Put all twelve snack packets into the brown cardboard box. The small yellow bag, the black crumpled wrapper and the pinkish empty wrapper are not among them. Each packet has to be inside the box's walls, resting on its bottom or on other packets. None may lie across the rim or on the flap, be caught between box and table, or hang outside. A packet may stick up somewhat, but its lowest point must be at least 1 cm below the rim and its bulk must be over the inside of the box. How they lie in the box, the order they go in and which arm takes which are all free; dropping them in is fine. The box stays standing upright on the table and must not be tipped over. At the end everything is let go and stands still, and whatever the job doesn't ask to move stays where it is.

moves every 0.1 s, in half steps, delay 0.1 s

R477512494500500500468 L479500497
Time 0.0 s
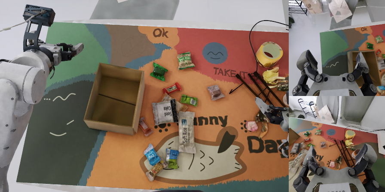C568 R590691334480528594598497521127e592709204 L440682366513559580599501483126e400689259

R455522487498500500468 L459502496
R421540474480498501479 L424504494484498503500
R402548469465498499495 L403506491470498505500e439440510
R387548467459496496500 L390494495468496505500e432422517
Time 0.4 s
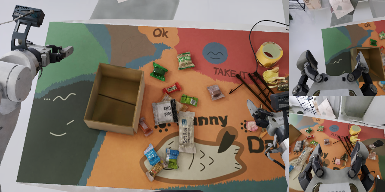C568 R577699329481541589598500520095e590709205 L429683365514567573598499482126e395685259

R385546468455496497500 L388498496467496507500
R385542468453494497500 L413500498479498505500
R388540471455494497500 L435498500492498501500e460456488
R401534477461494498500e536474602 L467500497e461460484
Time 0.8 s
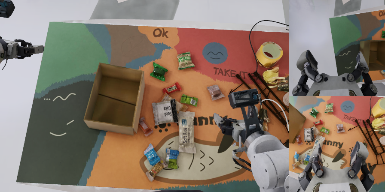C568 R558709323482567572598505520095e594708216 L412683364511578561599500483126e387675261

R412532480467494499500e583428604 L484502499
R432532480471496495500
R442532481472498492500 Le481474493
R441530483483498497500 Le476466492
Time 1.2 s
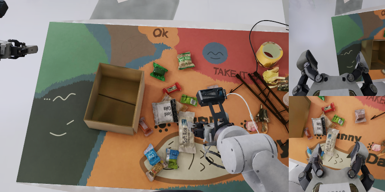C568 R538717317480584550597511519095e605698237 L410683364511578561599499483126e382670259

R443530487493498495500 L494500499
R460520488e494492527
R487506496 Le494490499
Le494490499
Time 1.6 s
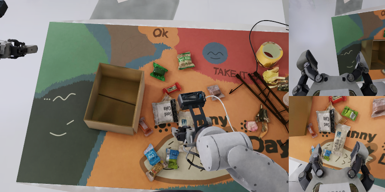C568 R531721315481586547597510520095e606693246 L409683363510579561599500484126e380666258

hold
hold
hold
R505520505
R507540509
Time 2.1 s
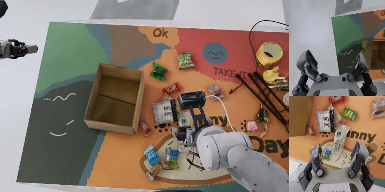C568 R531721315481586548597510520095e606693245 L409683363510579561599500484126e379665257

R508556501
R506560497498500500500
R501550496e505502483
R501538496e507498491
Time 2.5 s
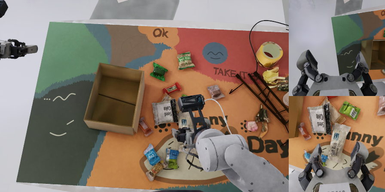C568 R532731316481586548597510520095e606695241 L409683363510579561599500484126e379665257

R502520500498500500460
R502508498498500500460
R502502500500500500460
R500500500500500500460
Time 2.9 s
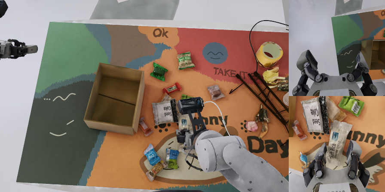C568 R532734316481586547597511520052e606695240 L409683363510579561599500484126e379665257

R500500500500500500460
R500500498500500500460
R500500498500500500460
R500500498500500500460
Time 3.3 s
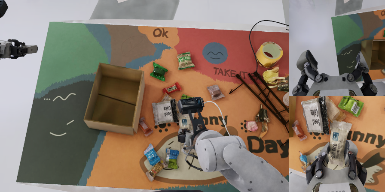C568 R532734316481586547597511520043e606695240 L409683363510579561599500484126e379665257

R500500498500500500460
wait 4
R498474500
R498446502
R482408513506496499490
R467388519508492499490
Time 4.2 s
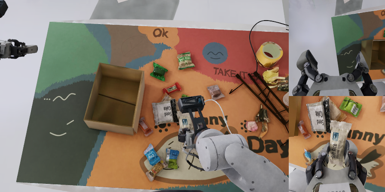C568 R532726315482587546598510520043e606692246 L409683363510579561599500484126e379665257

R432390529512486500490
R413402538514484500490
R399428540514484496490
R390444546515484496490e431446598
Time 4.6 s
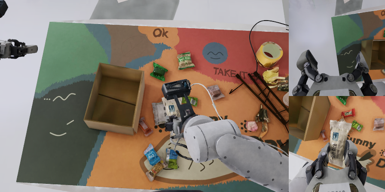C568 R516707322477583550595508530043e599682264 L409683363510579561599500484126e379665257

R383458543514484496490
R383462543512484496490
R381472543512484496490
R382480545512486498490e407470549
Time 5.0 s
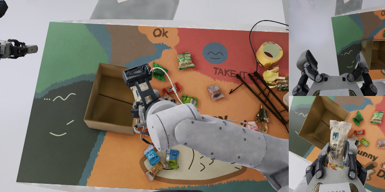C568 R492700330473579555591503541043e583676279 L409683363510579561599500484126e379665257

R400508536508488499490e424484530
R422530531508490497490
R452554516
R475562506
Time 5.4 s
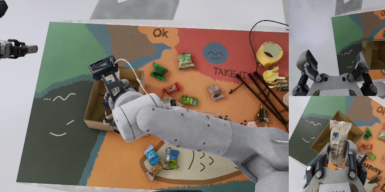C568 R475704336470576557588500547043e570675283 L409683363510579561599500484126e379665257

R492542501500500498528
R495518497500500500528
R496500499500500500523
R496500499500498500506
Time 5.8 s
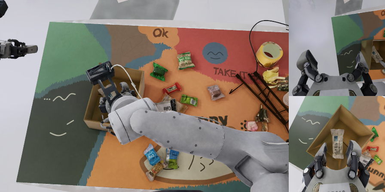C568 R475710336470577556588500547068e568678282 L409683363510579561599500484126e379665257

R496498501
hold
hold
hold
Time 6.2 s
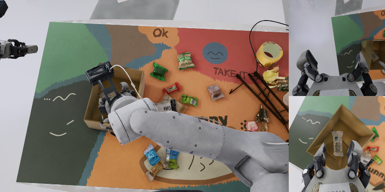C568 R474710336470577556588499548069e568678282 L409683363510579561599500484126e379665257

R512480500500500500540
R528460498500498500540
R554460497499478492533
R572474493497458484514
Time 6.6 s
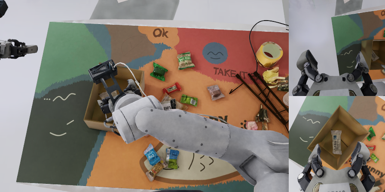C568 R478706335468578554586499552105e572676282 L409683363510579561599500484126e379665257

R583486497497452482505
R578492494497448482500e580458483
R578500496497450482500e572452484
R581504499499450480500
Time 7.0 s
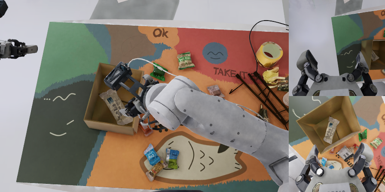C568 R495704332460585536555491583114e588670279 L409683363510579561599500484126e379665257

R577516498497450480500
R575524498497452480500
R562536498497456480500e525468492
R551542500497460482500e516466499
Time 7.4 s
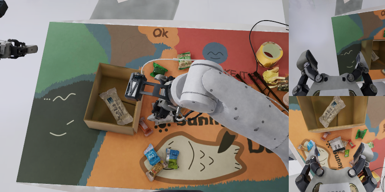C568 R507708330461590520523488597114e596666276 L409683363510579561599500484126e379665257

R538558500498470486500
R529572502499482492500
R514548498497492496500
R508518497
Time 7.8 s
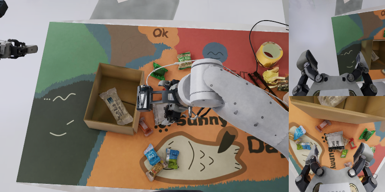C568 R513719330465593512503488599114e598664276 L409683363510579561599500484126e379665257

hold
hold
R506518501
R511536502502502498500
R512548500
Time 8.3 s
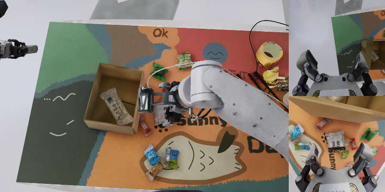C568 R514722330466593512503488599114e598665275 L409683363510579561599500484126e379665257

R508548497
R506540497
R504532497
R502516500498500498460
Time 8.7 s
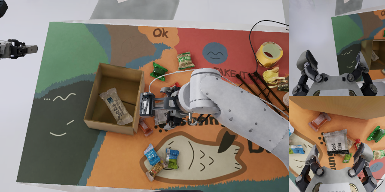C568 R516731330466593513503488599114e598668274 L409683363510579561599500484126e379665257

R500506500498500498460
R498500500500500500460
R498500500502500500460
R500500500502500500460
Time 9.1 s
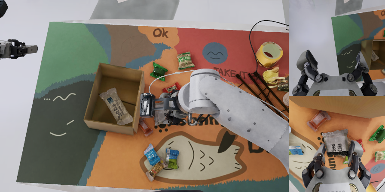C568 R516732330467594512503488599063e598669274 L409683363510579561599500484126e379665257

R500500500500500500460
R500500500500500500460
R500500500500500500460
R500500500500500500460
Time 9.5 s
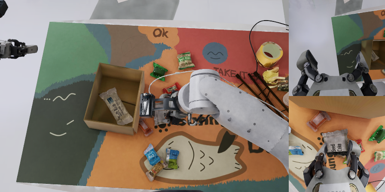C568 R516732330467593512503488599060e598668274 L409683363510579561599500484126e379665257

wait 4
R500474500
R500446500
R501406506500502500490
R501382506498504500490
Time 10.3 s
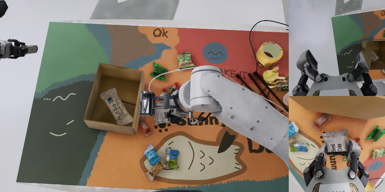C568 R516725329467594511504490599060e598666275 L409683363510579561599500484126e379665257

R484378513500506500490
R466384514500506500490
R432408517496506503490e448430541
R408426523496506503490e426428546
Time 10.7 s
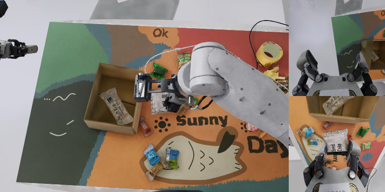C568 R511703330466594509508494599060e593656280 L409683363510579561599500484126e379665257

R397440525496506499490
R392446523496508499490
R402466520496508499490
R414484518496506501490e413462516
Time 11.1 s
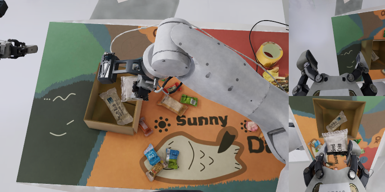C568 R490691335466594507513497599060e576645288 L409683363510579561599500484126e379665257

R445528513e447478508
R474562512499504496490
R494598503
R495618497
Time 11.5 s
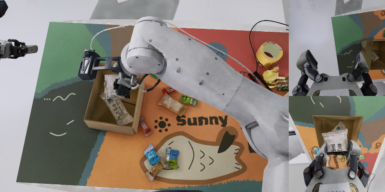C568 R479698337466594507516499599060e566644290 L409683363510579561599500484126e379665257

R501606494
R503582493
R502542498498500500530
R504518499498500500530
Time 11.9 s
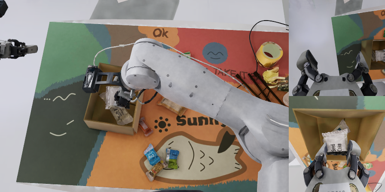C568 R479716336467594506516500599062e565651290 L409683363510579561599500484126e379665257

R503504504500500500525
R502502502500500500507
hold
hold
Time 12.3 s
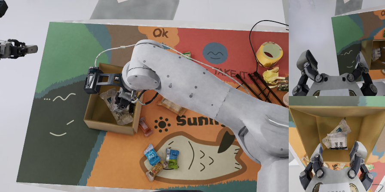C568 R479717337467594505516500599088e565652290 L409683363510579561599500484126e379665257

hold
R504478499500502500495
R506452499500502500495
R527436502502504500500
R545438501502508500500
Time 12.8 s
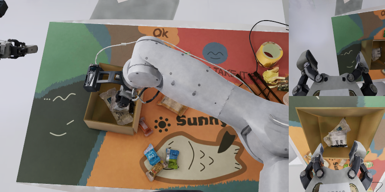C568 R481712336467594505517501599084e568650289 L409683363510579561599500484126e379665257

R575466500502514500500
R595490497502516502500
R611518495500520500500e598496466
R612534494500520500500e593502461
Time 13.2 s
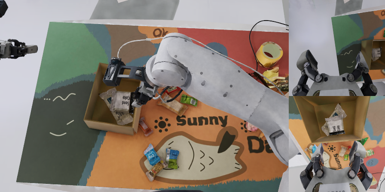C568 R497707336467594509527500596084e582648286 L409683363510579561599500484126e379665257

R606554493500518498500
R600564492500520498500
R565570490498512500500
R537570492
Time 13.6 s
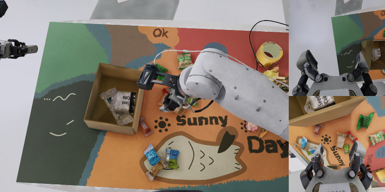C568 R519719336469594515541499591084e597651278 L409683363510579561599500484126e379665257

R513544494
R507516495
hold
hold
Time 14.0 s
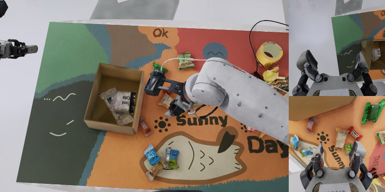C568 R521725335469594514540500591084e599654276 L409683363510579561599500484126e379665257

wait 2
R498516502502502500500
R499534504
R500546498
R500546498
R500538498
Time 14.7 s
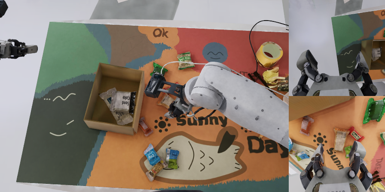C568 R521732336469594515541499591084e599656276 L409683363510579561599500484126e379665257

R500530498
R498516498498500498460
R498506498498500498460
R498502498500500498460
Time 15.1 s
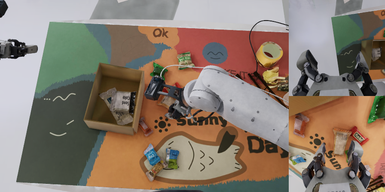C568 R521735335469594515541499591052e598658277 L409683363510579561599500484126e379665257

R500502498500500500460
R497502496500500500460
R498502498500500500473
R500502498500500500475
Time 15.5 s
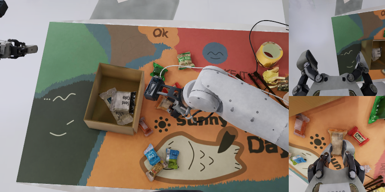C568 R520735335469594515541499591026e598658277 L409683363510579561599500484126e379665257

R500502500500500500475
R500502500498500500475
hold
hold
hold
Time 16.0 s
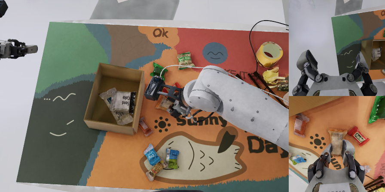C568 R521735335469594515541500591026e598657277 L409683363510579561599500484126e379665257

hold
R498472498
R496442499
R482398511502494510490
R470376517501488518490
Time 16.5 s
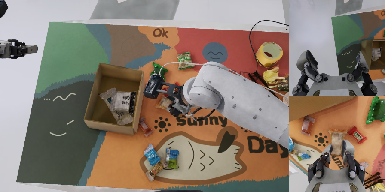C568 R519728334468594512540502592026e598655277 L409683363510579561599500484126e379665257

R444378531500484524490
R423394539498482527490e456494529
R398428545498480529490e427512540
R382456549497482531490
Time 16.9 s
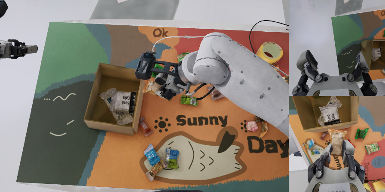C568 R503704341449586505525510596026e589652282 L409683363510579561599500484126e379665257

R376482546496482527490
R376492550496484525490
R407512537496492515490
R438526528497500507490e416522509
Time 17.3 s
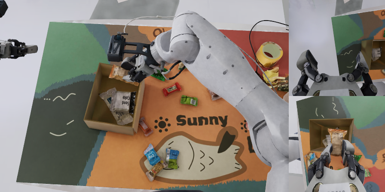C568 R479702349435576495511515598026e569654289 L409683363510579561599500484126e379665257

R474522516498500502533e458518503
R490510504498500502533
R503502504500502500527
R500500502500502500509
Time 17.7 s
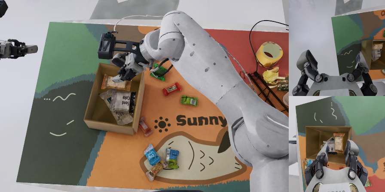C568 R476705351435575495511516598056e561656290 L409683363510579561599500484126e379665257

hold
hold
hold
R514478500502500500511
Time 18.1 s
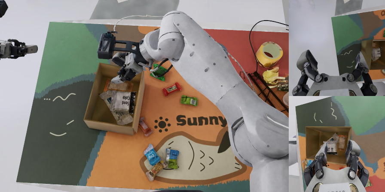C568 R476705351435575495511516598058e562656290 L409683363510579561599500484126e379665257

R524458496502500500511
R560470495504504489507
R589494488505508479500
R615526484507510470500
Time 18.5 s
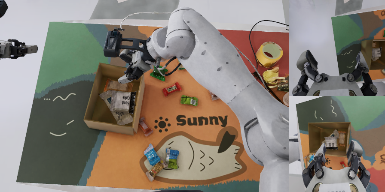C568 R484701350438579498514514598069e570654289 L409683363510579561599500484126e379665257

R620544479509510466500
R622558477508510462500
R620560477508510464500
R618560477504506477500
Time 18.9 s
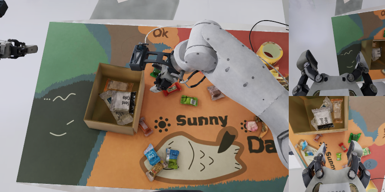C568 R512712346463592509526501597069e588654282 L409683363510579561599500484126e379665257

R618562477502504489500
R602556480
R584548481
R543526489
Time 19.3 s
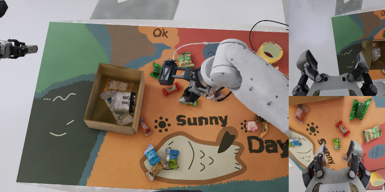C568 R533723343467594511527499596069e600656275 L409683363510579561599500484126e379665257

R514510496
R498500498
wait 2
R500516498
R501534496498498500500
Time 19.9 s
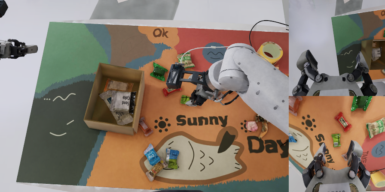C568 R535725342467594511528499596069e602658273 L409683363510579561599500484126e379665257

R503546493
R502548498
R500538498
R500530498
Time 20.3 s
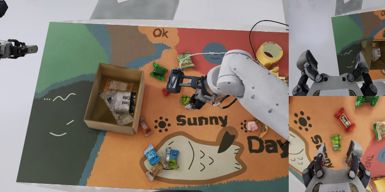C568 R536733342467594510527500596069e602660273 L409683363510579561599500484126e379665257

R500514498500498498460
R500506498500498498460
R500500500500500500460
R498500500500500500463
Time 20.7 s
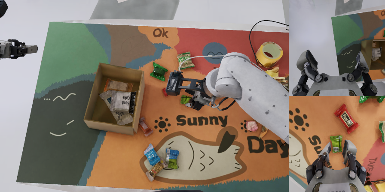C568 R536735342467594509527500596031e601661273 L409683363510579561599500484126e379665257

R498500500500500500475
R498500500500500500482
R498500500500500500482
R498500500500500500482
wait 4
R498474500
R494446499
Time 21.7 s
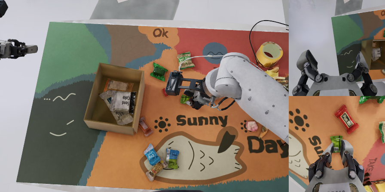C568 R535735341468594509527500596019e601661274 L409683363510579561599500484126e379665257

R471412498
R454394493
R421400488
R402414483
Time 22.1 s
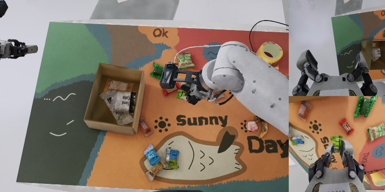C568 R526716340468594509528501596019e598654277 L409683363510579561599500484126e379665257

R389434477
R385446478
R381460474
R378466473
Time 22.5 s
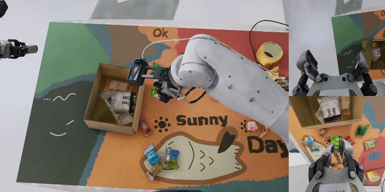C568 R506706335468594509527500596019e589650283 L409683363510579561599500484126e379665257

R378474473e416470532
R377478475e409468527
R385494478
R387504477
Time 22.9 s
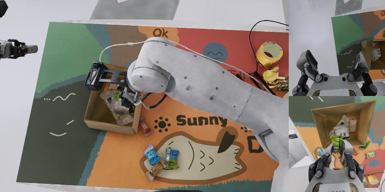C568 R478702329467594509527500596019e570646289 L409683363510579561599500484126e379665257

R421524484
R452540489
R486532498498502500531
R495514497498502500531e496488501
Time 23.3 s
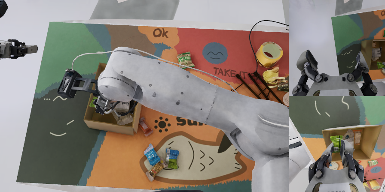C568 R466706327467594509527500596022e559646290 L409683363510579561599500484126e379665257

R500504502500502500525e500482500
R505500505502500498507
hold
hold
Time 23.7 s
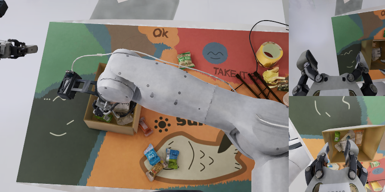C568 R466708327467594509528501596049e559645290 L409683363510579561599500484126e379665257

hold
hold
R511484492500500500529
R520468483500500500530
R549472462502510500518
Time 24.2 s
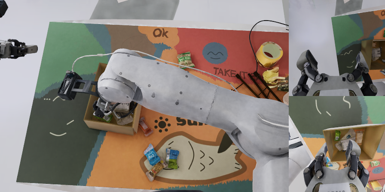C568 R467706325468594508527501596067e561644290 L409683363510579561599500484126e379665257

R572484442502518500500
R587502425500522500500
R590510419500524500500
R590524419502526500500e596500467
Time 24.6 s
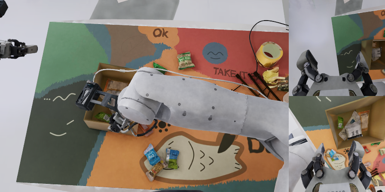C568 R484704312470594514544500590077e579643286 L409683363510579561599500484126e379665257

R589532421502528500500e589506462
R580552429500526500500
R567568439500524500500
R545578454498514500500
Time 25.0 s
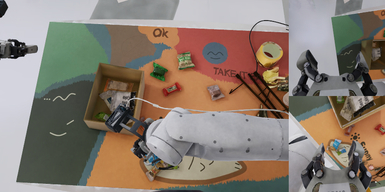C568 R500714299474594522562499579077e594646280 L409683363510579561599500484126e379665257

R524576472
R510546486
R505516493
hold
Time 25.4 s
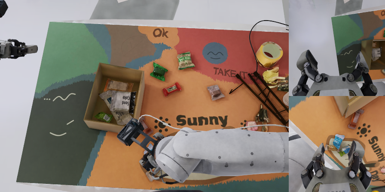C568 R503723296474594521563500578077e597651278 L409683363510579561599500484126e379665257

hold
R502518502500502500500
R505536503
R506548499500504498500
R506550499
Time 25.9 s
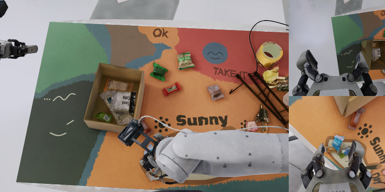C568 R504727296474594522564499577077e597653278 L409683363510579561599500484126e379665257

R501544496
R501536496
R500518498498500500460
R500506498498500500460e501514496
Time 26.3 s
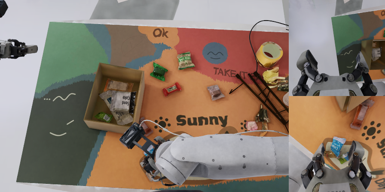C568 R504735296475594522564499577071e597657278 L409683363510579561599500484126e379665257

R498500500500500502460e502510498
R500502500500500502460
R500500500500500500464
R500500498500500500466
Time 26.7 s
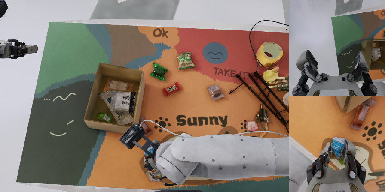C568 R504735296474594522564499577035e597658277 L409683363510579561599500484126e379665257

R500500498500500500466
R500500498500500500466
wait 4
R500474500
R498450502
R492412511502504500490
R488390516502506500490
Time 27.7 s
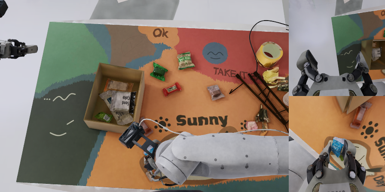C568 R504729295475595521565500576034e597655278 L409683363510579561599500484126e379665257

R470382529505506503490e480458515
R460386539502508502490e465458522
R443414552502510502490
R433438563504510501490
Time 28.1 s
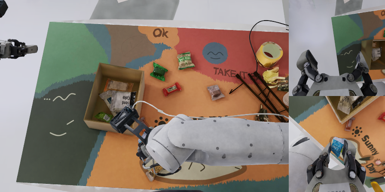C568 R496706302476594524569499572034e589646282 L409683363510579561599500484126e379665257

R422476571500510502490
R414500581500512502490
R411518579500512500490e399496526
R413522577500510500490e396498519
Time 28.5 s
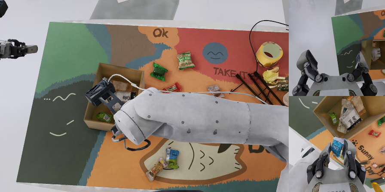C568 R482704315477594525574500567034e575644288 L409683363510579561599500484126e379665257

R433518565500506498490
R449516551
R474512526498502500522
R493508509500502500522
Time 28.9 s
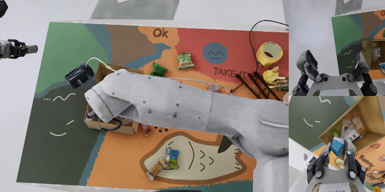C568 R469707326478594526576500565035e559644290 L409683363510579561599500484126e379665257

R500504502500500500519
R500502500500500500505
hold
hold
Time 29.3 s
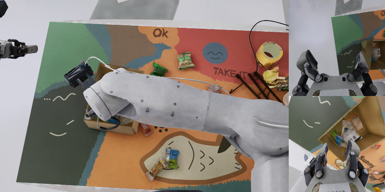C568 R468708327479594526576500565056e558644290 L409683363510579561599500484126e379665257

hold
R521496493500500500533
R544490487500500500533
R576480480503490506521
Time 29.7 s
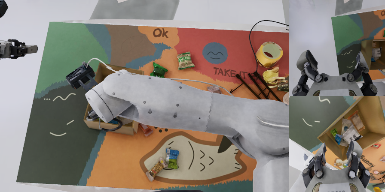C568 R471707326479594526576500565076e562644290 L409683363510579561599500484126e379665257

R595476471507482509505
R606480469509478509500
R604484465508474511500
R587506472507478509500
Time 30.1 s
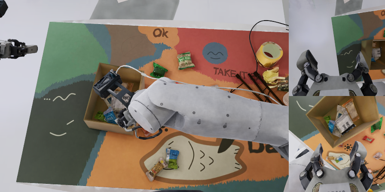C568 R490704320470592526566500575088e584645285 L409683363510579561599500484126e379665257

R570528479507484509500
R541566479505482507500
R526590486505480507500
R508592487501486504500e517560481
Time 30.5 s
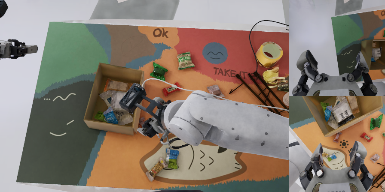C568 R501711317459587528555499584088e601650275 L409683363510579561599500484126e379665257

R501582494e501554492
R495544497
R500514498
hold
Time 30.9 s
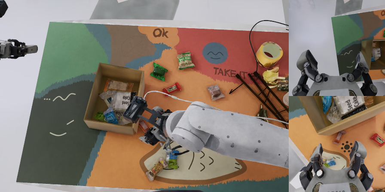C568 R502724315458587525551500586088e602658274 L409683363510579561599500484126e379665257

hold
R499516504500498502500
R497534509
R497546507
R492544503
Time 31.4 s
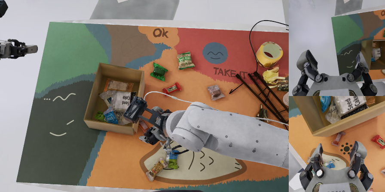C568 R501729317457586526551500586088e601660274 L409683363510579561599500484126e379665257

R492538501
R494532503
R498518502500498500460
R500506500500500500460
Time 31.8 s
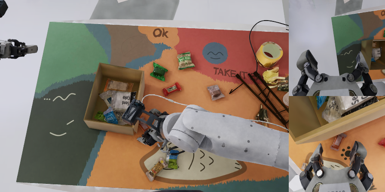C568 R500735317456586525550500587076e599663275 L409683363510579561599500484126e379665257

R500500500500500500460
R500500500500500500460
R500500500500500500460
R500500500500500500470
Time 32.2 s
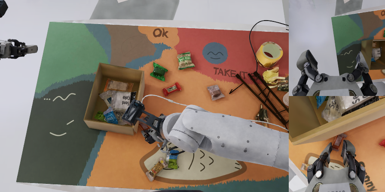C568 R500735317456586525550500586015e599663275 L409683363510579561599500484126e379665257

R500500500500500500486
R500500500500500500487
R500500500500500500487
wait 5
R510474498
R520448497
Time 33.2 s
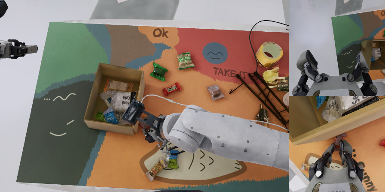C568 R500734317457587525550501586014e601661274 L409683363510579561599500484126e379665257

R530406499502496500490
R534380497502490500490
R519372505504488501490
R504380510504490501490e506474497
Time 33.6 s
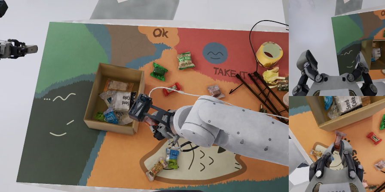C568 R506714315456587521545501589014e604655272 L409683363510579561599500484126e379665257

R474418514504490499490e479490520
R448452516502492502490
R414494518500490500490
R393518525500488500490
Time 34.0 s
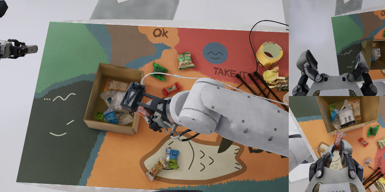C568 R499703318454587520540500592014e600652276 L409683363510579561599500484126e379665257

R402526520500492500490
R428524516e430524531
R463514510500500500536e462520514
R488508500498498500536
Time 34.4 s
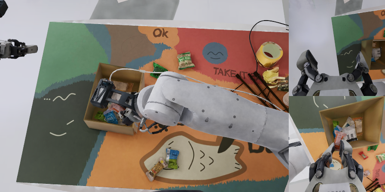C568 R482707321454587519535499593017e586654284 L409683363510579561599500484126e379665257

R500502502500500500528
R500500502500500500509
hold
hold
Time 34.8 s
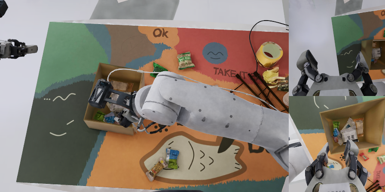C568 R481708322454587518535499594049e584655285 L409683363510579561599500484126e379665257

hold
hold
R511488490500500500540
R525476480500500500540
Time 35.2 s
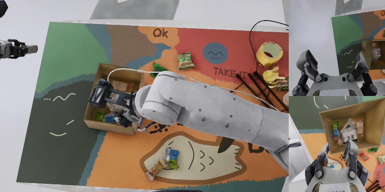C568 R482707321454587518535500594061e587655283 L409683363510579561599500484126e379665257

R558496458499490494532
R584522440498480490514
R596544428496472486505
R598554426497470484500
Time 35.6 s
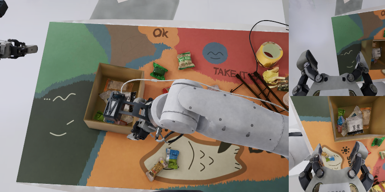C568 R496710310457590511522499598094e597655277 L409683363510579561599500484126e379665257

R598562426497470482500
R596562426495470483500
R581552436496480488500
R568544447497492494500
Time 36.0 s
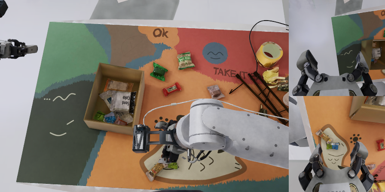C568 R515721297466594502502499600094e608656268 L409683363510579561599500484126e379665257

R535524468
R510508488
hold
hold
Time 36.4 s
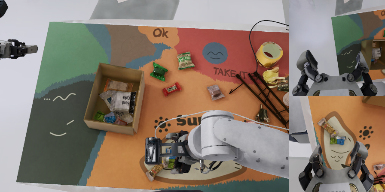C568 R519724293466594500501500600094e613658263 L409683363510579561599500484126e379665257

hold
R504518499
R506536499500498502500
R508548497
R508548497
R506540497
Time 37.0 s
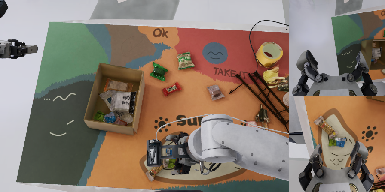C568 R520732293465594501500499600094e613660262 L409683363510579561599500484126e379665257

R504530497
R502516500500500500460
R500506498500500500460
R500502500500500500460
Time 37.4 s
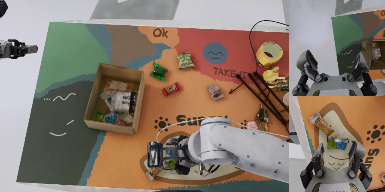C568 R520736293465594501500500600072e613661262 L409683363510579561599500484126e379665257

R500500500500500498460
R500500500500500498460
R500500500500500500464
R500500500500500500464
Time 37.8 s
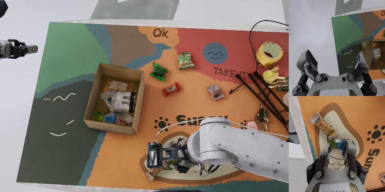C568 R520736293466594500500500600037e612661262 L409683363510579561599500484126e379665257

R500500500500500500464
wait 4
R499470504
R495440507
R472408529503502504490
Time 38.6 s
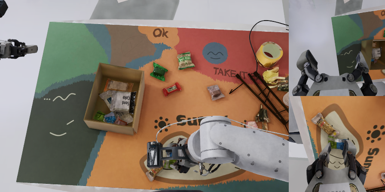C568 R520730293466594499500501600037e611659264 L409683363510579561599500484126e379665257

R452392544503504506490
R429400566505506507490
R417416578505510507490
R408436583504510510490
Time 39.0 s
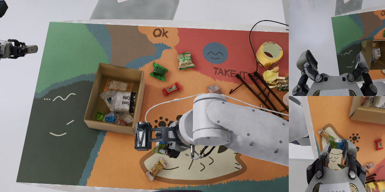C568 R509713301462593501504501600037e605654271 L409683363510579561599500484126e379665257

R403450588504510510490
R399464589502510510490
R397470589502510510490
R397486589501510508490
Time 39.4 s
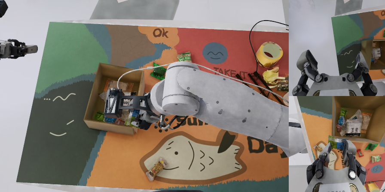C568 R489704319457590505511499599036e588651283 L409683363510579561599500484126e379665257

R395498590501510508490
R411530577499508508490
R427556562499508506490
R459574537498506502490
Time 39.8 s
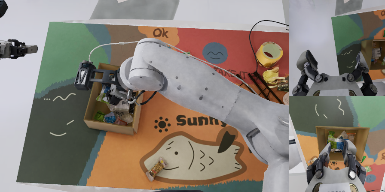C568 R470706336452587509516499599036e568652289 L409683363510579561599500484126e379665257

R478574516e467546497
R495548505498500500539e487536496
R493518497496500503539
R496500501500500502532
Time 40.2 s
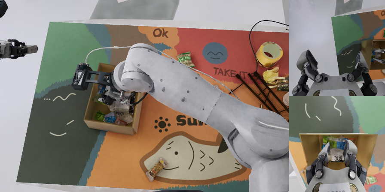C568 R466717339451587509518500598051e561659289 L409683363510579561599500484126e379665257

R498500498500500500513
hold
hold
hold
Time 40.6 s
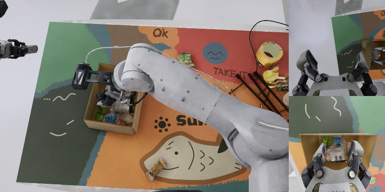C568 R466717339451587509518500598074e561659289 L409683363510579561599500484126e379665257

hold
R501476494
R504450489
R524432474502492500500
R543432453504486497500
R560448430503478493500
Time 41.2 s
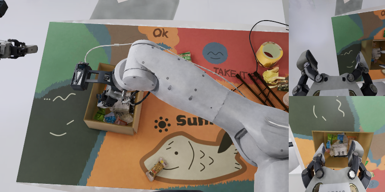C568 R470707333452587506513500599074e568655289 L409683363510579561599500484126e379665257

R567464412503470491500
R574482405503468491500
R576492403503470491500
R576506403503468491500
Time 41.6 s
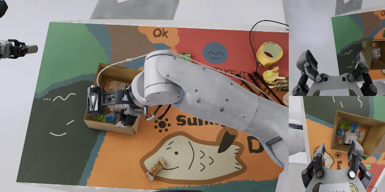C568 R484702313457590497491499600074e583652285 L409683363510579561599500484126e379665257

R574512403503468491500
R574528403501470492500
R572538406501468492500e561488464
R564562417501470492500e548498468
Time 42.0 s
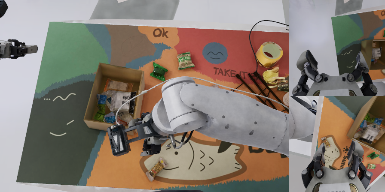C568 R497706296463592490471499596074e594653280 L409683363510579561599500484126e379665257

R554576433503474491500
R533580454499486494500
R518578473495494497500
R508546487
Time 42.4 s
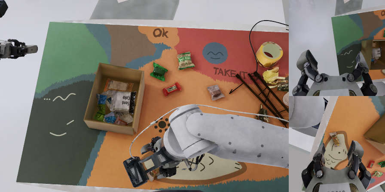C568 R506722285469594486457499590074e601656275 L409683363510579561599500484126e379665257

R505516493
hold
hold
R505518503502502502500
R507536505
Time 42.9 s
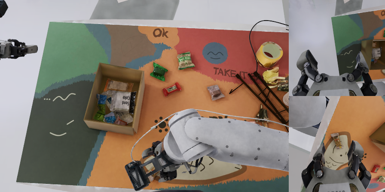C568 R507725284469594486457500590074e601659274 L409683363510579561599500484126e379665257

R508546499
R506546499
R504538499
R502528498
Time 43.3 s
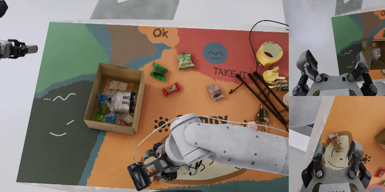C568 R508733285469594487457499590074e602663273 L409683363510579561599500484126e379665257

R502514498498500500460
R500506498498500500460
R500502502500500500460
R500502502500500500460
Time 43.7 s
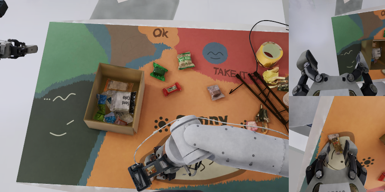C568 R508735284469594486457499590031e602664272 L409683363510579561599500484126e379665257

R500502500500500500470
R500500500500500500486
R500500500500500500490
R500502500500500500490
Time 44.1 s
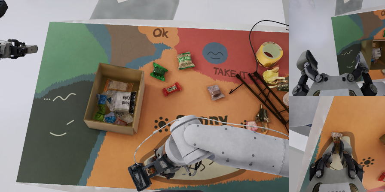C568 R508735284469594486457499590011e602663273 L409683363510579561599500484126e379665257

R500502500500500500490
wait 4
R500474502
R499450506
R486418529503504504490
R477400544503508506490
R465402570504516510490
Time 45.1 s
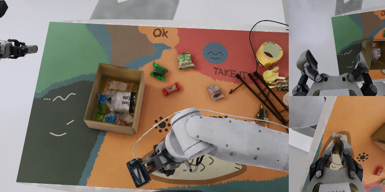C568 R505722287466593485460501592011e601658274 L409683363510579561599500484126e379665257

R459412586502522514490
R455426596501524516490
R449436601499524516490
R446448604498524514490
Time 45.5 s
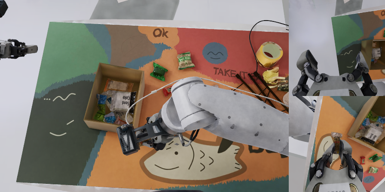C568 R497708303456589490473498596011e596653278 L409683363510579561599500484126e379665257

R444456606498524514490
R442462608499524516490
R442468608499526516490e439514526
R442478608497526517490e431522525
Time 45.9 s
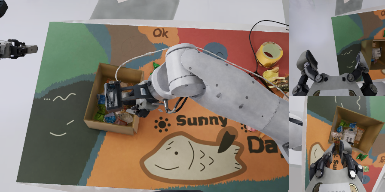C568 R484699327444583498492497600011e584652285 L409683363510579561599500484126e379665257

R442486606495524517490
R448506595496520513490
R457524584497514509490
R472542553499508504490
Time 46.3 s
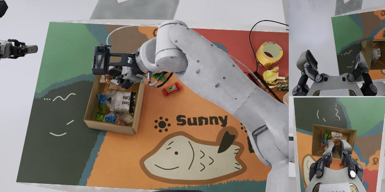C568 R474699344437578504505499600011e572655288 L409683363510579561599500484126e379665257

R487552530
R495536509498500500534
R498514500498500500534
R500500500500500500526
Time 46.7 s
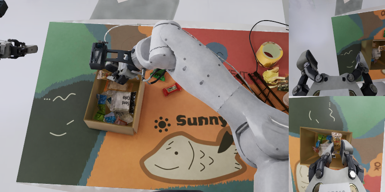C568 R472707350437577505508500600028e565658289 L409683363510579561599500484126e379665257

R500500500500500500507
hold
hold
hold
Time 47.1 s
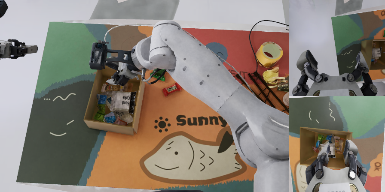C568 R472707350436577505508500600044e565658289 L409683363510579561599500484126e379665257

R522494509500500500540
R543490517500500500540
R581484536499512496533
R600478545499520492515
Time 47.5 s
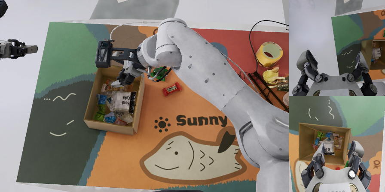C568 R478706352437577505509501600080e568657289 L409683363510579561599500484126e379665257

R611478547500524488506
R608480546498526488500
R598504541498526490500
R587526537498524490500e527516490
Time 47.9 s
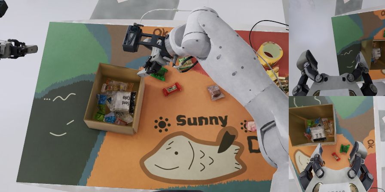C568 R501704362446583516528500596090e577656287 L409683363510579561599500484126e379665257

R567564526496522488500e515534492
R546586519496524490500
R525588506497516494500
R514580500498506498500
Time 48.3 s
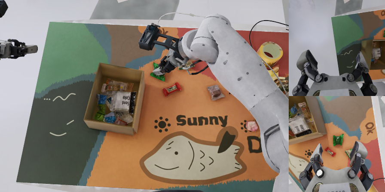C568 R512718367455586522542499591090e579660286 L409683363510579561599500484126e379665257

R506546499
R502516498
R496496501
R498496500
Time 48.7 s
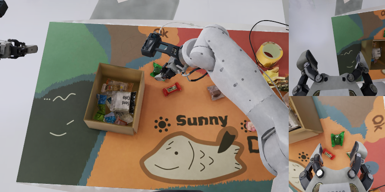C568 R513724367455587522543500590090e579663285 L409683363510579561599500484126e379665257

hold
hold
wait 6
R498518502
R497534507
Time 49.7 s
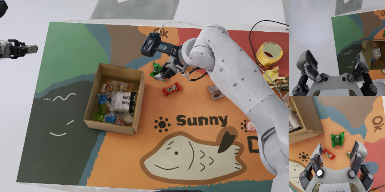C568 R512724367454586522543499591090e578664285 L409683363510579561599500484126e379665257

R493548505
R490548504
R492542501
R494534501
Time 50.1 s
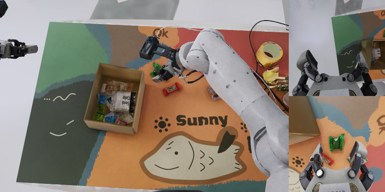C568 R511732368454586522542499591090e575666286 L409683363510579561599500484126e379665257

R496520499498500498460
R498510498500498498460
R500504498500498500460
R500504500500500500460
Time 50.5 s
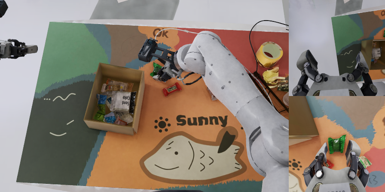C568 R510735368455587521542499591053e573667286 L409683363510579561599500484126e379665257

R500504500500502500460
R500504500500502500468
R500504498500500500472
R502504500500500500472
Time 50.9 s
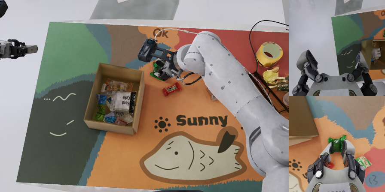C568 R510735368455587522542499591029e574666286 L409683363510579561599500484126e379665257

R502504500500500500472
R502504500
R502504500
R502504500
R502502500
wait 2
R502476500
R502452500
R499410504
R497384505
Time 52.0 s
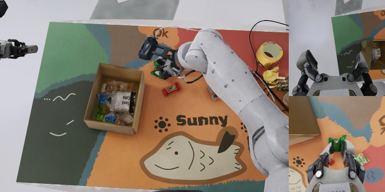C568 R511727367455587520542500591029e575663286 L409683363510579561599500484126e379665257

R482376501
R470384493
R446414480e487478506
R429440473e477488508
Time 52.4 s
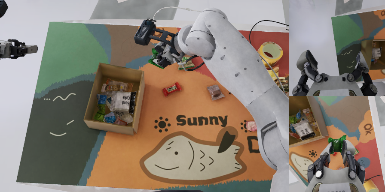C568 R506705366456587522543499590029e576657287 L409683363510579561599500484126e379665257

R402476455
R393498448498498500490
R388518445
R390526447
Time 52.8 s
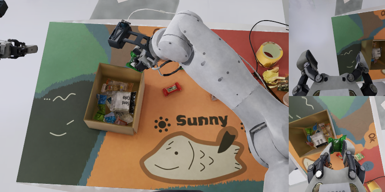C568 R489703359455587522543500590029e570656288 L409683363510579561599500484126e379665257

R412522455
R430516465
R465510483500498500537
R487506492500498500537
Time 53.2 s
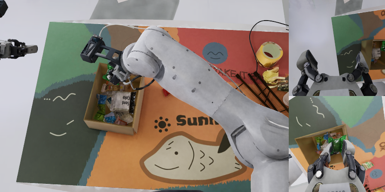C568 R473707351455587521542500591031e563658289 L409683363510579561599500484126e379665257

R500504500500500500531
R498502500500500500512
hold
hold
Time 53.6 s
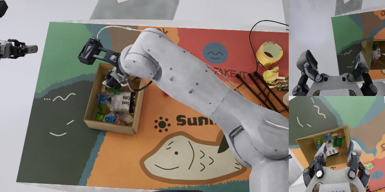C568 R472708351455587521542500591065e562659289 L409683363510579561599500484126e379665257

hold
hold
R512480498500500500518
R526460498500500500518
R565464502500508498511
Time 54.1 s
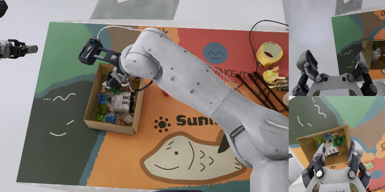C568 R475705350455587520542501591081e566658289 L409683363510579561599500484126e379665257

R593482501500514498500
R615506500497522496500
R623518497495528495500
R625530494493530493500
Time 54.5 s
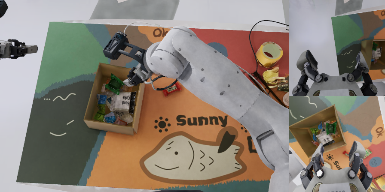C568 R493704351460588524553500585082e578658286 L409683363510579561599500484126e379665257

R623534495493530493500
R623540495495528493500
R623544495495528493500
R622544493493530493500
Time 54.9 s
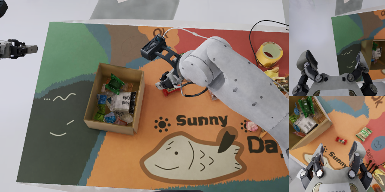C568 R522712350472592529572501569082e595660278 L409683363510579561599500484126e379665257

R622542493493530495500e560498456
R623542495495528495500e556498455
R625542496495526493500
R603536496497516496500
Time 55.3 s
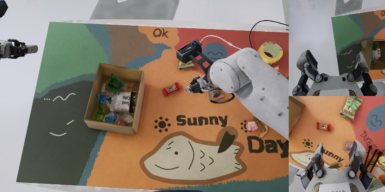C568 R546720350481594530584500554082e606661270 L409683363510579561599500484126e379665257

R587530496498508498500
R548516496
R516506499
hold
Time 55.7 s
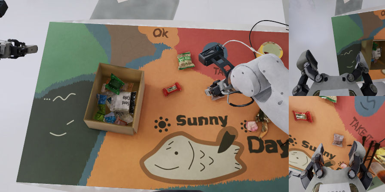C568 R557724349483594530586499551082e610662265 L409683363510579561599500484126e379665257

hold
R502518500
R505536503
R506548501
R504548499
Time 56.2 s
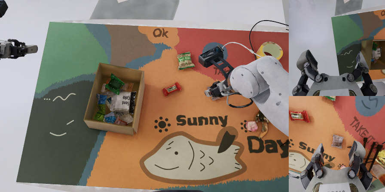C568 R558728350483594530586500551082e610663265 L409683363510579561599500484126e379665257

R502538498
R500530498
R500514498500500500460
R500506498500500500460
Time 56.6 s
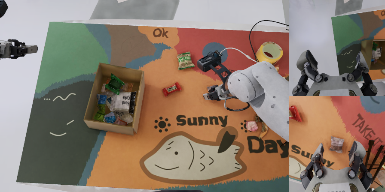C568 R558736350483594529586500551070e609665265 L409683363510579561599500484126e379665257

R500500500500500500460
R502500500500500500460
R502500500500500500461
R502500500500500500473
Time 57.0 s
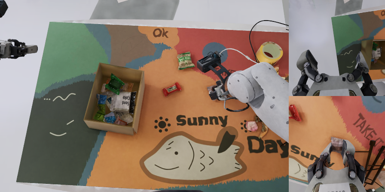C568 R558736350483594530586500551028e609665265 L409683363510579561599500484126e379665257

R502500500500500500473
R502500500500502500473
hold
hold
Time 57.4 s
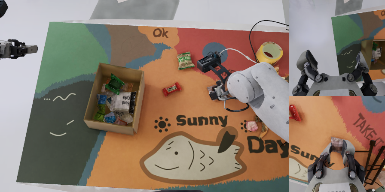C568 R558736350483594530586500551028e609665265 L409683363510579561599500484126e379665257

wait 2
R493472497
R487446496
R452418493
R425410486504498501490
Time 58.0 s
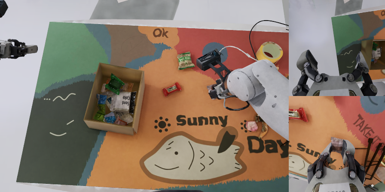C568 R556729349484594529587500550028e609664266 L409683363510579561599500484126e379665257

R391418479507496505490
R384432474509498505490
R378446469507496505490
R376452469507496505490
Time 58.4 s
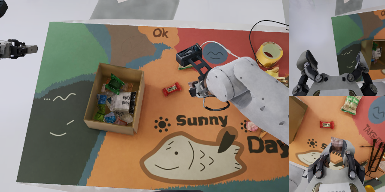C568 R533714343481592533587500549028e603660272 L409683363510579561599500484126e379665257

R374458469509496503490
R373462467509496503490
R373468466507496505490
R373470466507496503490
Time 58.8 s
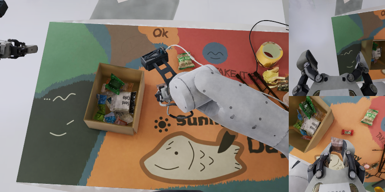C568 R510707338478590537587500550028e593659279 L409683363510579561599500484126e379665257

R373474466507498503490e416474542
R373478466507498503490e409474539
R380488471506498501490
R378498471507498503490
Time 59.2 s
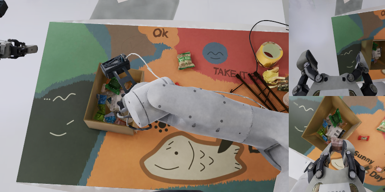C568 R485702331476588541587500550028e577656287 L409683363510579561599500484126e379665257

R411518478
R445536482
R477530496500500498531
R491514497500500498531
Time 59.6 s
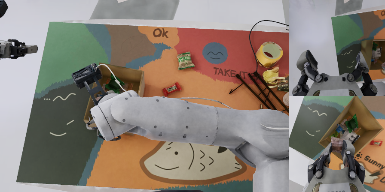C568 R469707327475587543586500551032e563658289 L409683363510579561599500484126e379665257

R500502502500500500526
R500500500500500500508
hold
hold
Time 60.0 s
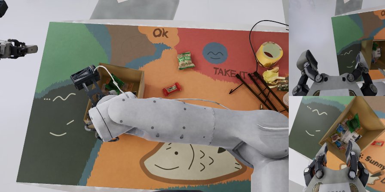C568 R469707327475587543586500551058e563658289 L409683363510579561599500484126e379665257

hold
R514486512500500500533
R528472524500500500533
R561472553500500500521
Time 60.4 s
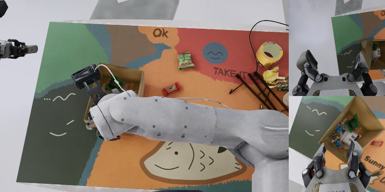C568 R470706328475587543586500551078e564658289 L409683363510579561599500484126e379665257

R584482572500500500505
R603496585500510500500
R603502585500516500500
R603508585500520500500
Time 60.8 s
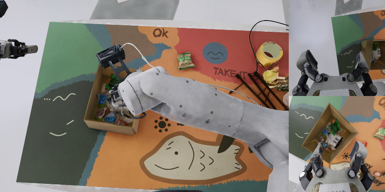C568 R487703342476587543587500549091e575656287 L409683363510579561599500484126e379665257

R603512585500524502500
R602518583500524502500
R602522581498524500500
R602528581498524500500
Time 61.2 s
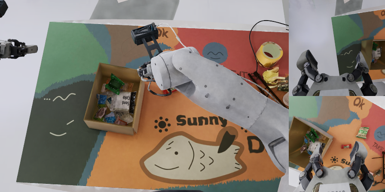C568 R510706361484587547594500533091e583658285 L409683363510579561599500484126e379665257

R600534581500524500500
R595550574498524500500
R590562569498522500500
R560572545498514500500
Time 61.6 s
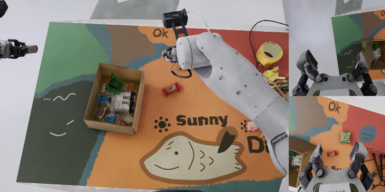C568 R527713375490586549598500519091e584660284 L409683363510579561599500484126e379665257

R532574525498506500500
R509546509
R504518499
hold
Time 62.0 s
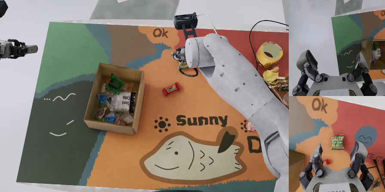C568 R534724380493587549599500515091e582665284 L409683363510579561599500484126e379665257

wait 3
R498518502
R501534504
R502546502500500498500
R502548500
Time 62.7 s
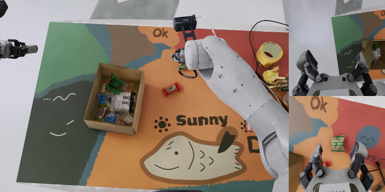C568 R534729381493587550599500515091e580667284 L409683363510579561599500484126e379665257

R500538498
R500530498
R500514500500500500460
R500506498500500500460
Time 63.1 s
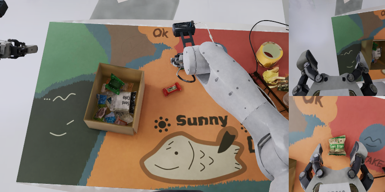C568 R534735381493587549599500515084e579669283 L409683363510579561599500484126e379665257

R500500500500500500460
R500502500500500500460
R502502500500502500460
R502502498500502500464
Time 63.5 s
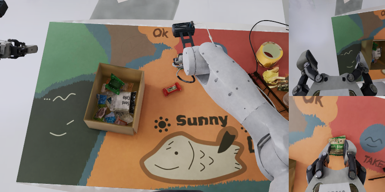C568 R534735381493586550599500515037e579669283 L409683363510579561599500484126e379665257

R500502498498500500464
R502502498498500500464
R502502500
hold
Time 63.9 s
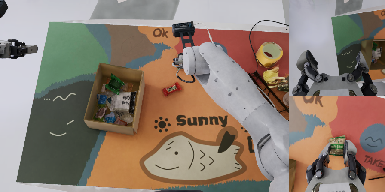C568 R533735381493587550599500515037e579669283 L409683363510579561599500484126e379665257

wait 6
R497472496
R495444495
R472402488504490499490
R452382477504480499490
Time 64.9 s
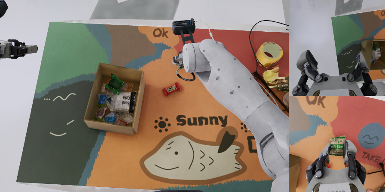C568 R532726378493588548599500516037e581665284 L409683363510579561599500484126e379665257

R425388461504472501490
R411406449502468502490
R397430439502466500490e491486506
R389444437504466499490e479492509
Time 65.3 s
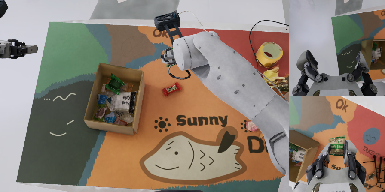C568 R516708369484587546593499536037e582659285 L409683363510579561599500484126e379665257

R377460428502466502490
R381468428502466502490
R385482429502470502490
R390494430500472500490
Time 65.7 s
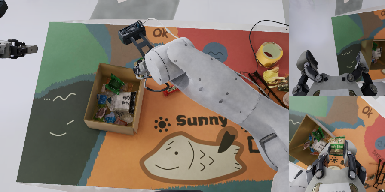C568 R492702354473587541583499556037e576658287 L409683363510579561599500484126e379665257

R423520449500482500490
R453538469500492500490
R482532487500500500535
R489512494502500500535
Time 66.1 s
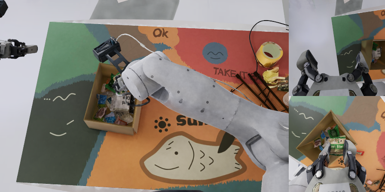C568 R481708347470587538578500562041e571660288 L409683363510579561599500484126e379665257

R498500500502500502530
R496498499502498502511
R498496500e502490502
R498496502e502490502
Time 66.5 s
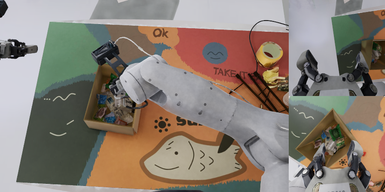C568 R481708346470587539578500562071e570660288 L409683363510579561599500484126e379665257

R503494504
R501496504
R501496504
R500496502
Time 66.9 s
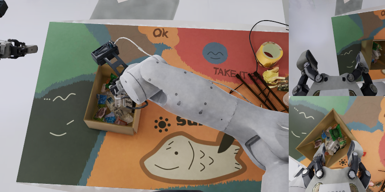C568 R481708346470587539578500562071e571659288 L409683363510579561599500484126e379665257

R500496502
R500496502
R498496502
R498496502
R500496502
R500496502
R500496502
R500496502
R500496502
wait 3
R521494505500500500521
R544490507500500500521
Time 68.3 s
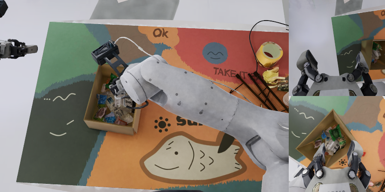C568 R482708347469587539578499563079e573659287 L409683363510579561599500484126e379665257

R579482512495508497512
R597478513491514495500
R608478517489518496500
R610484517489518494500
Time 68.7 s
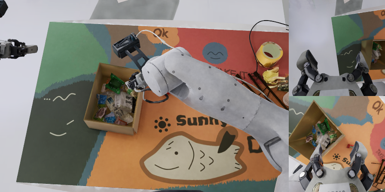C568 R498705349474589537582500557091e581657286 L409683363510579561599500484126e379665257

R594508515491516493500
R579530514491516495500
R559568505489516496500e519506491
R547594503487516494500e507516495
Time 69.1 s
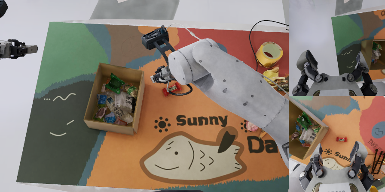C568 R517709353482592534589501545091e589657282 L409683363510579561599500484126e379665257

R528592500491510493500
R512580498495504497500
R499546494
R499518496
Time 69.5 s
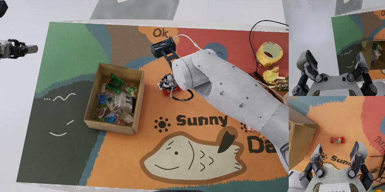C568 R521723353486594531591500541091e589660282 L409683363510579561599500484126e379665257

hold
hold
R496502499
R496502499
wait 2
R500520498
R502538498
R503550495
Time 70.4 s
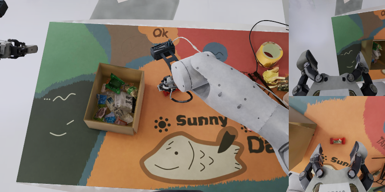C568 R521727353486594531591500541091e589662281 L409683363510579561599500484126e379665257

R504550497
R502540498
R500530498
R500516498500500500460
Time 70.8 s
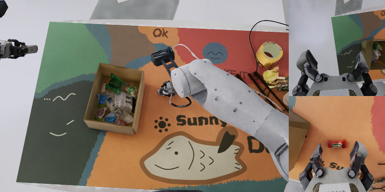C568 R521734353486594531591500541091e588665281 L409683363510579561599500484126e379665257

R500506498500500500460
R500502498500500500460
R500502498500500500460
R502502498500500500460
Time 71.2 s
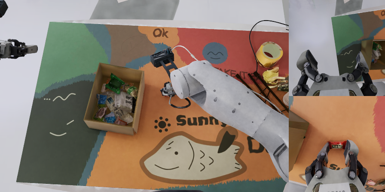C568 R521736353486594531591500542039e588666281 L409683363510579561599500484126e379665257

R502500500500502500462
R502500500500502500462
R502500500500500500462
hold
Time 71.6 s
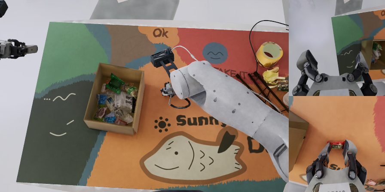C568 R521736352486594531591500541039e588665281 L409683363510579561599500484126e379665257

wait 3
R500476500
R498450498
R490410500502490502490
R482388499503480504490
R461382496505470507490
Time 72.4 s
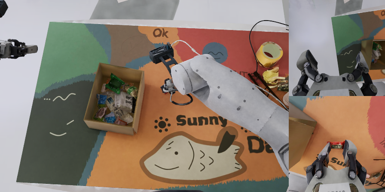C568 R519721351483594530588501548039e589660282 L409683363510579561599500484126e379665257

R446388490507460507490
R422416480507456507490
R401438475507458507490
R387474467507456507490
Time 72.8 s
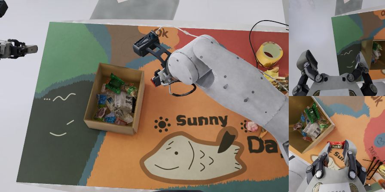C568 R504704348470591527569502572039e586654284 L409683363510579561599500484126e379665257

R384494468507456507490
R384516468505456507490
R384526468505456507490
R394542468503462506490
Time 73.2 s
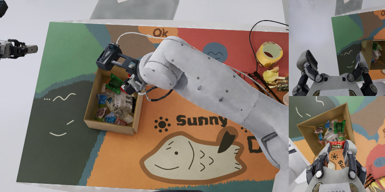C568 R483704342458588521546501589039e576655287 L409683363510579561599500484126e379665257

R398552470503466504490
R432558480500480502490
R464558488500494500490
R489538496500500498533
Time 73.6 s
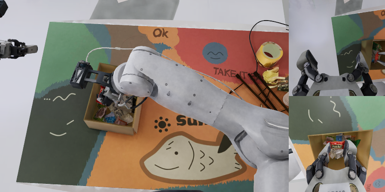C568 R466715337452586514527499596039e564659289 L409683363510579561599500484126e379665257

R495518495498500500533
R498504500500500500528
R500502500500500500510
hold
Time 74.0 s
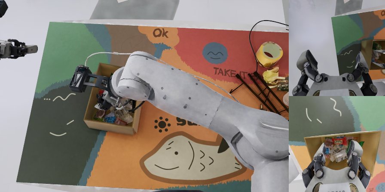C568 R465717337452587514527500596071e564660289 L409683363510579561599500484126e379665257

hold
hold
R516480499
R533460501
R572446505501500504500
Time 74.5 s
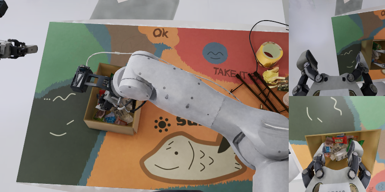C568 R468714336452587513527500596072e569659288 L409683363510579561599500484126e379665257

R602444502503500506500
R622454503503502508500
R621458499504500510500e608512454
R626464500504500510500e603518445
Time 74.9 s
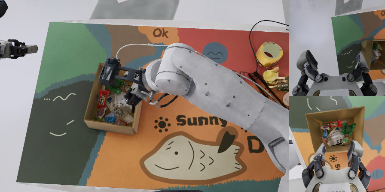C568 R488705337448584514527500596072e585658284 L409683363510579561599500484126e379665257

R623468499502500510500
R623472499502502510500
R624472501503502508500
R599478500
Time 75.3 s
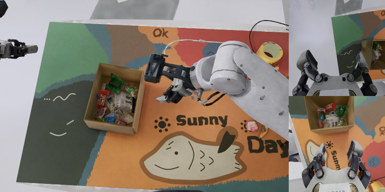C568 R517698336442580516526500596072e604659271 L409683363510579561599500484126e379665257

R575482502
R538488500
R514494502
hold
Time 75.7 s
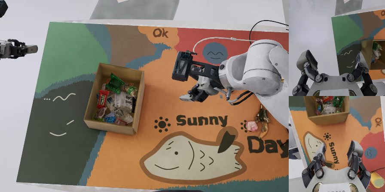C568 R526696337442579516527500596072e611658265 L409683363510579561599500484126e379665257

hold
hold
hold
hold
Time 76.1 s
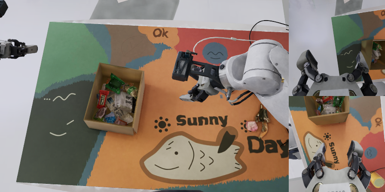C568 R526696337442580516527500596072e611658265 L409683363510579561599500484126e379665257

hold
hold
hold
hold
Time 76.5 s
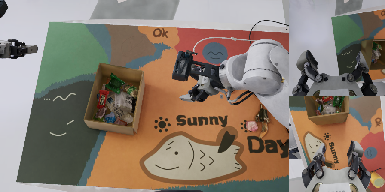C568 R526696337442580516527500596072e611658265 L409683363510579561599500484126e379665257

hold
hold
hold
hold
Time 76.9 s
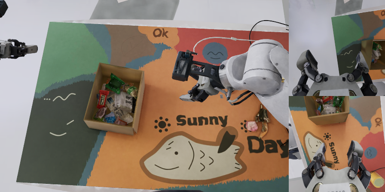C568 R526696337442580516527500596072e611658265 L409683363510579561599500484126e379665257

done
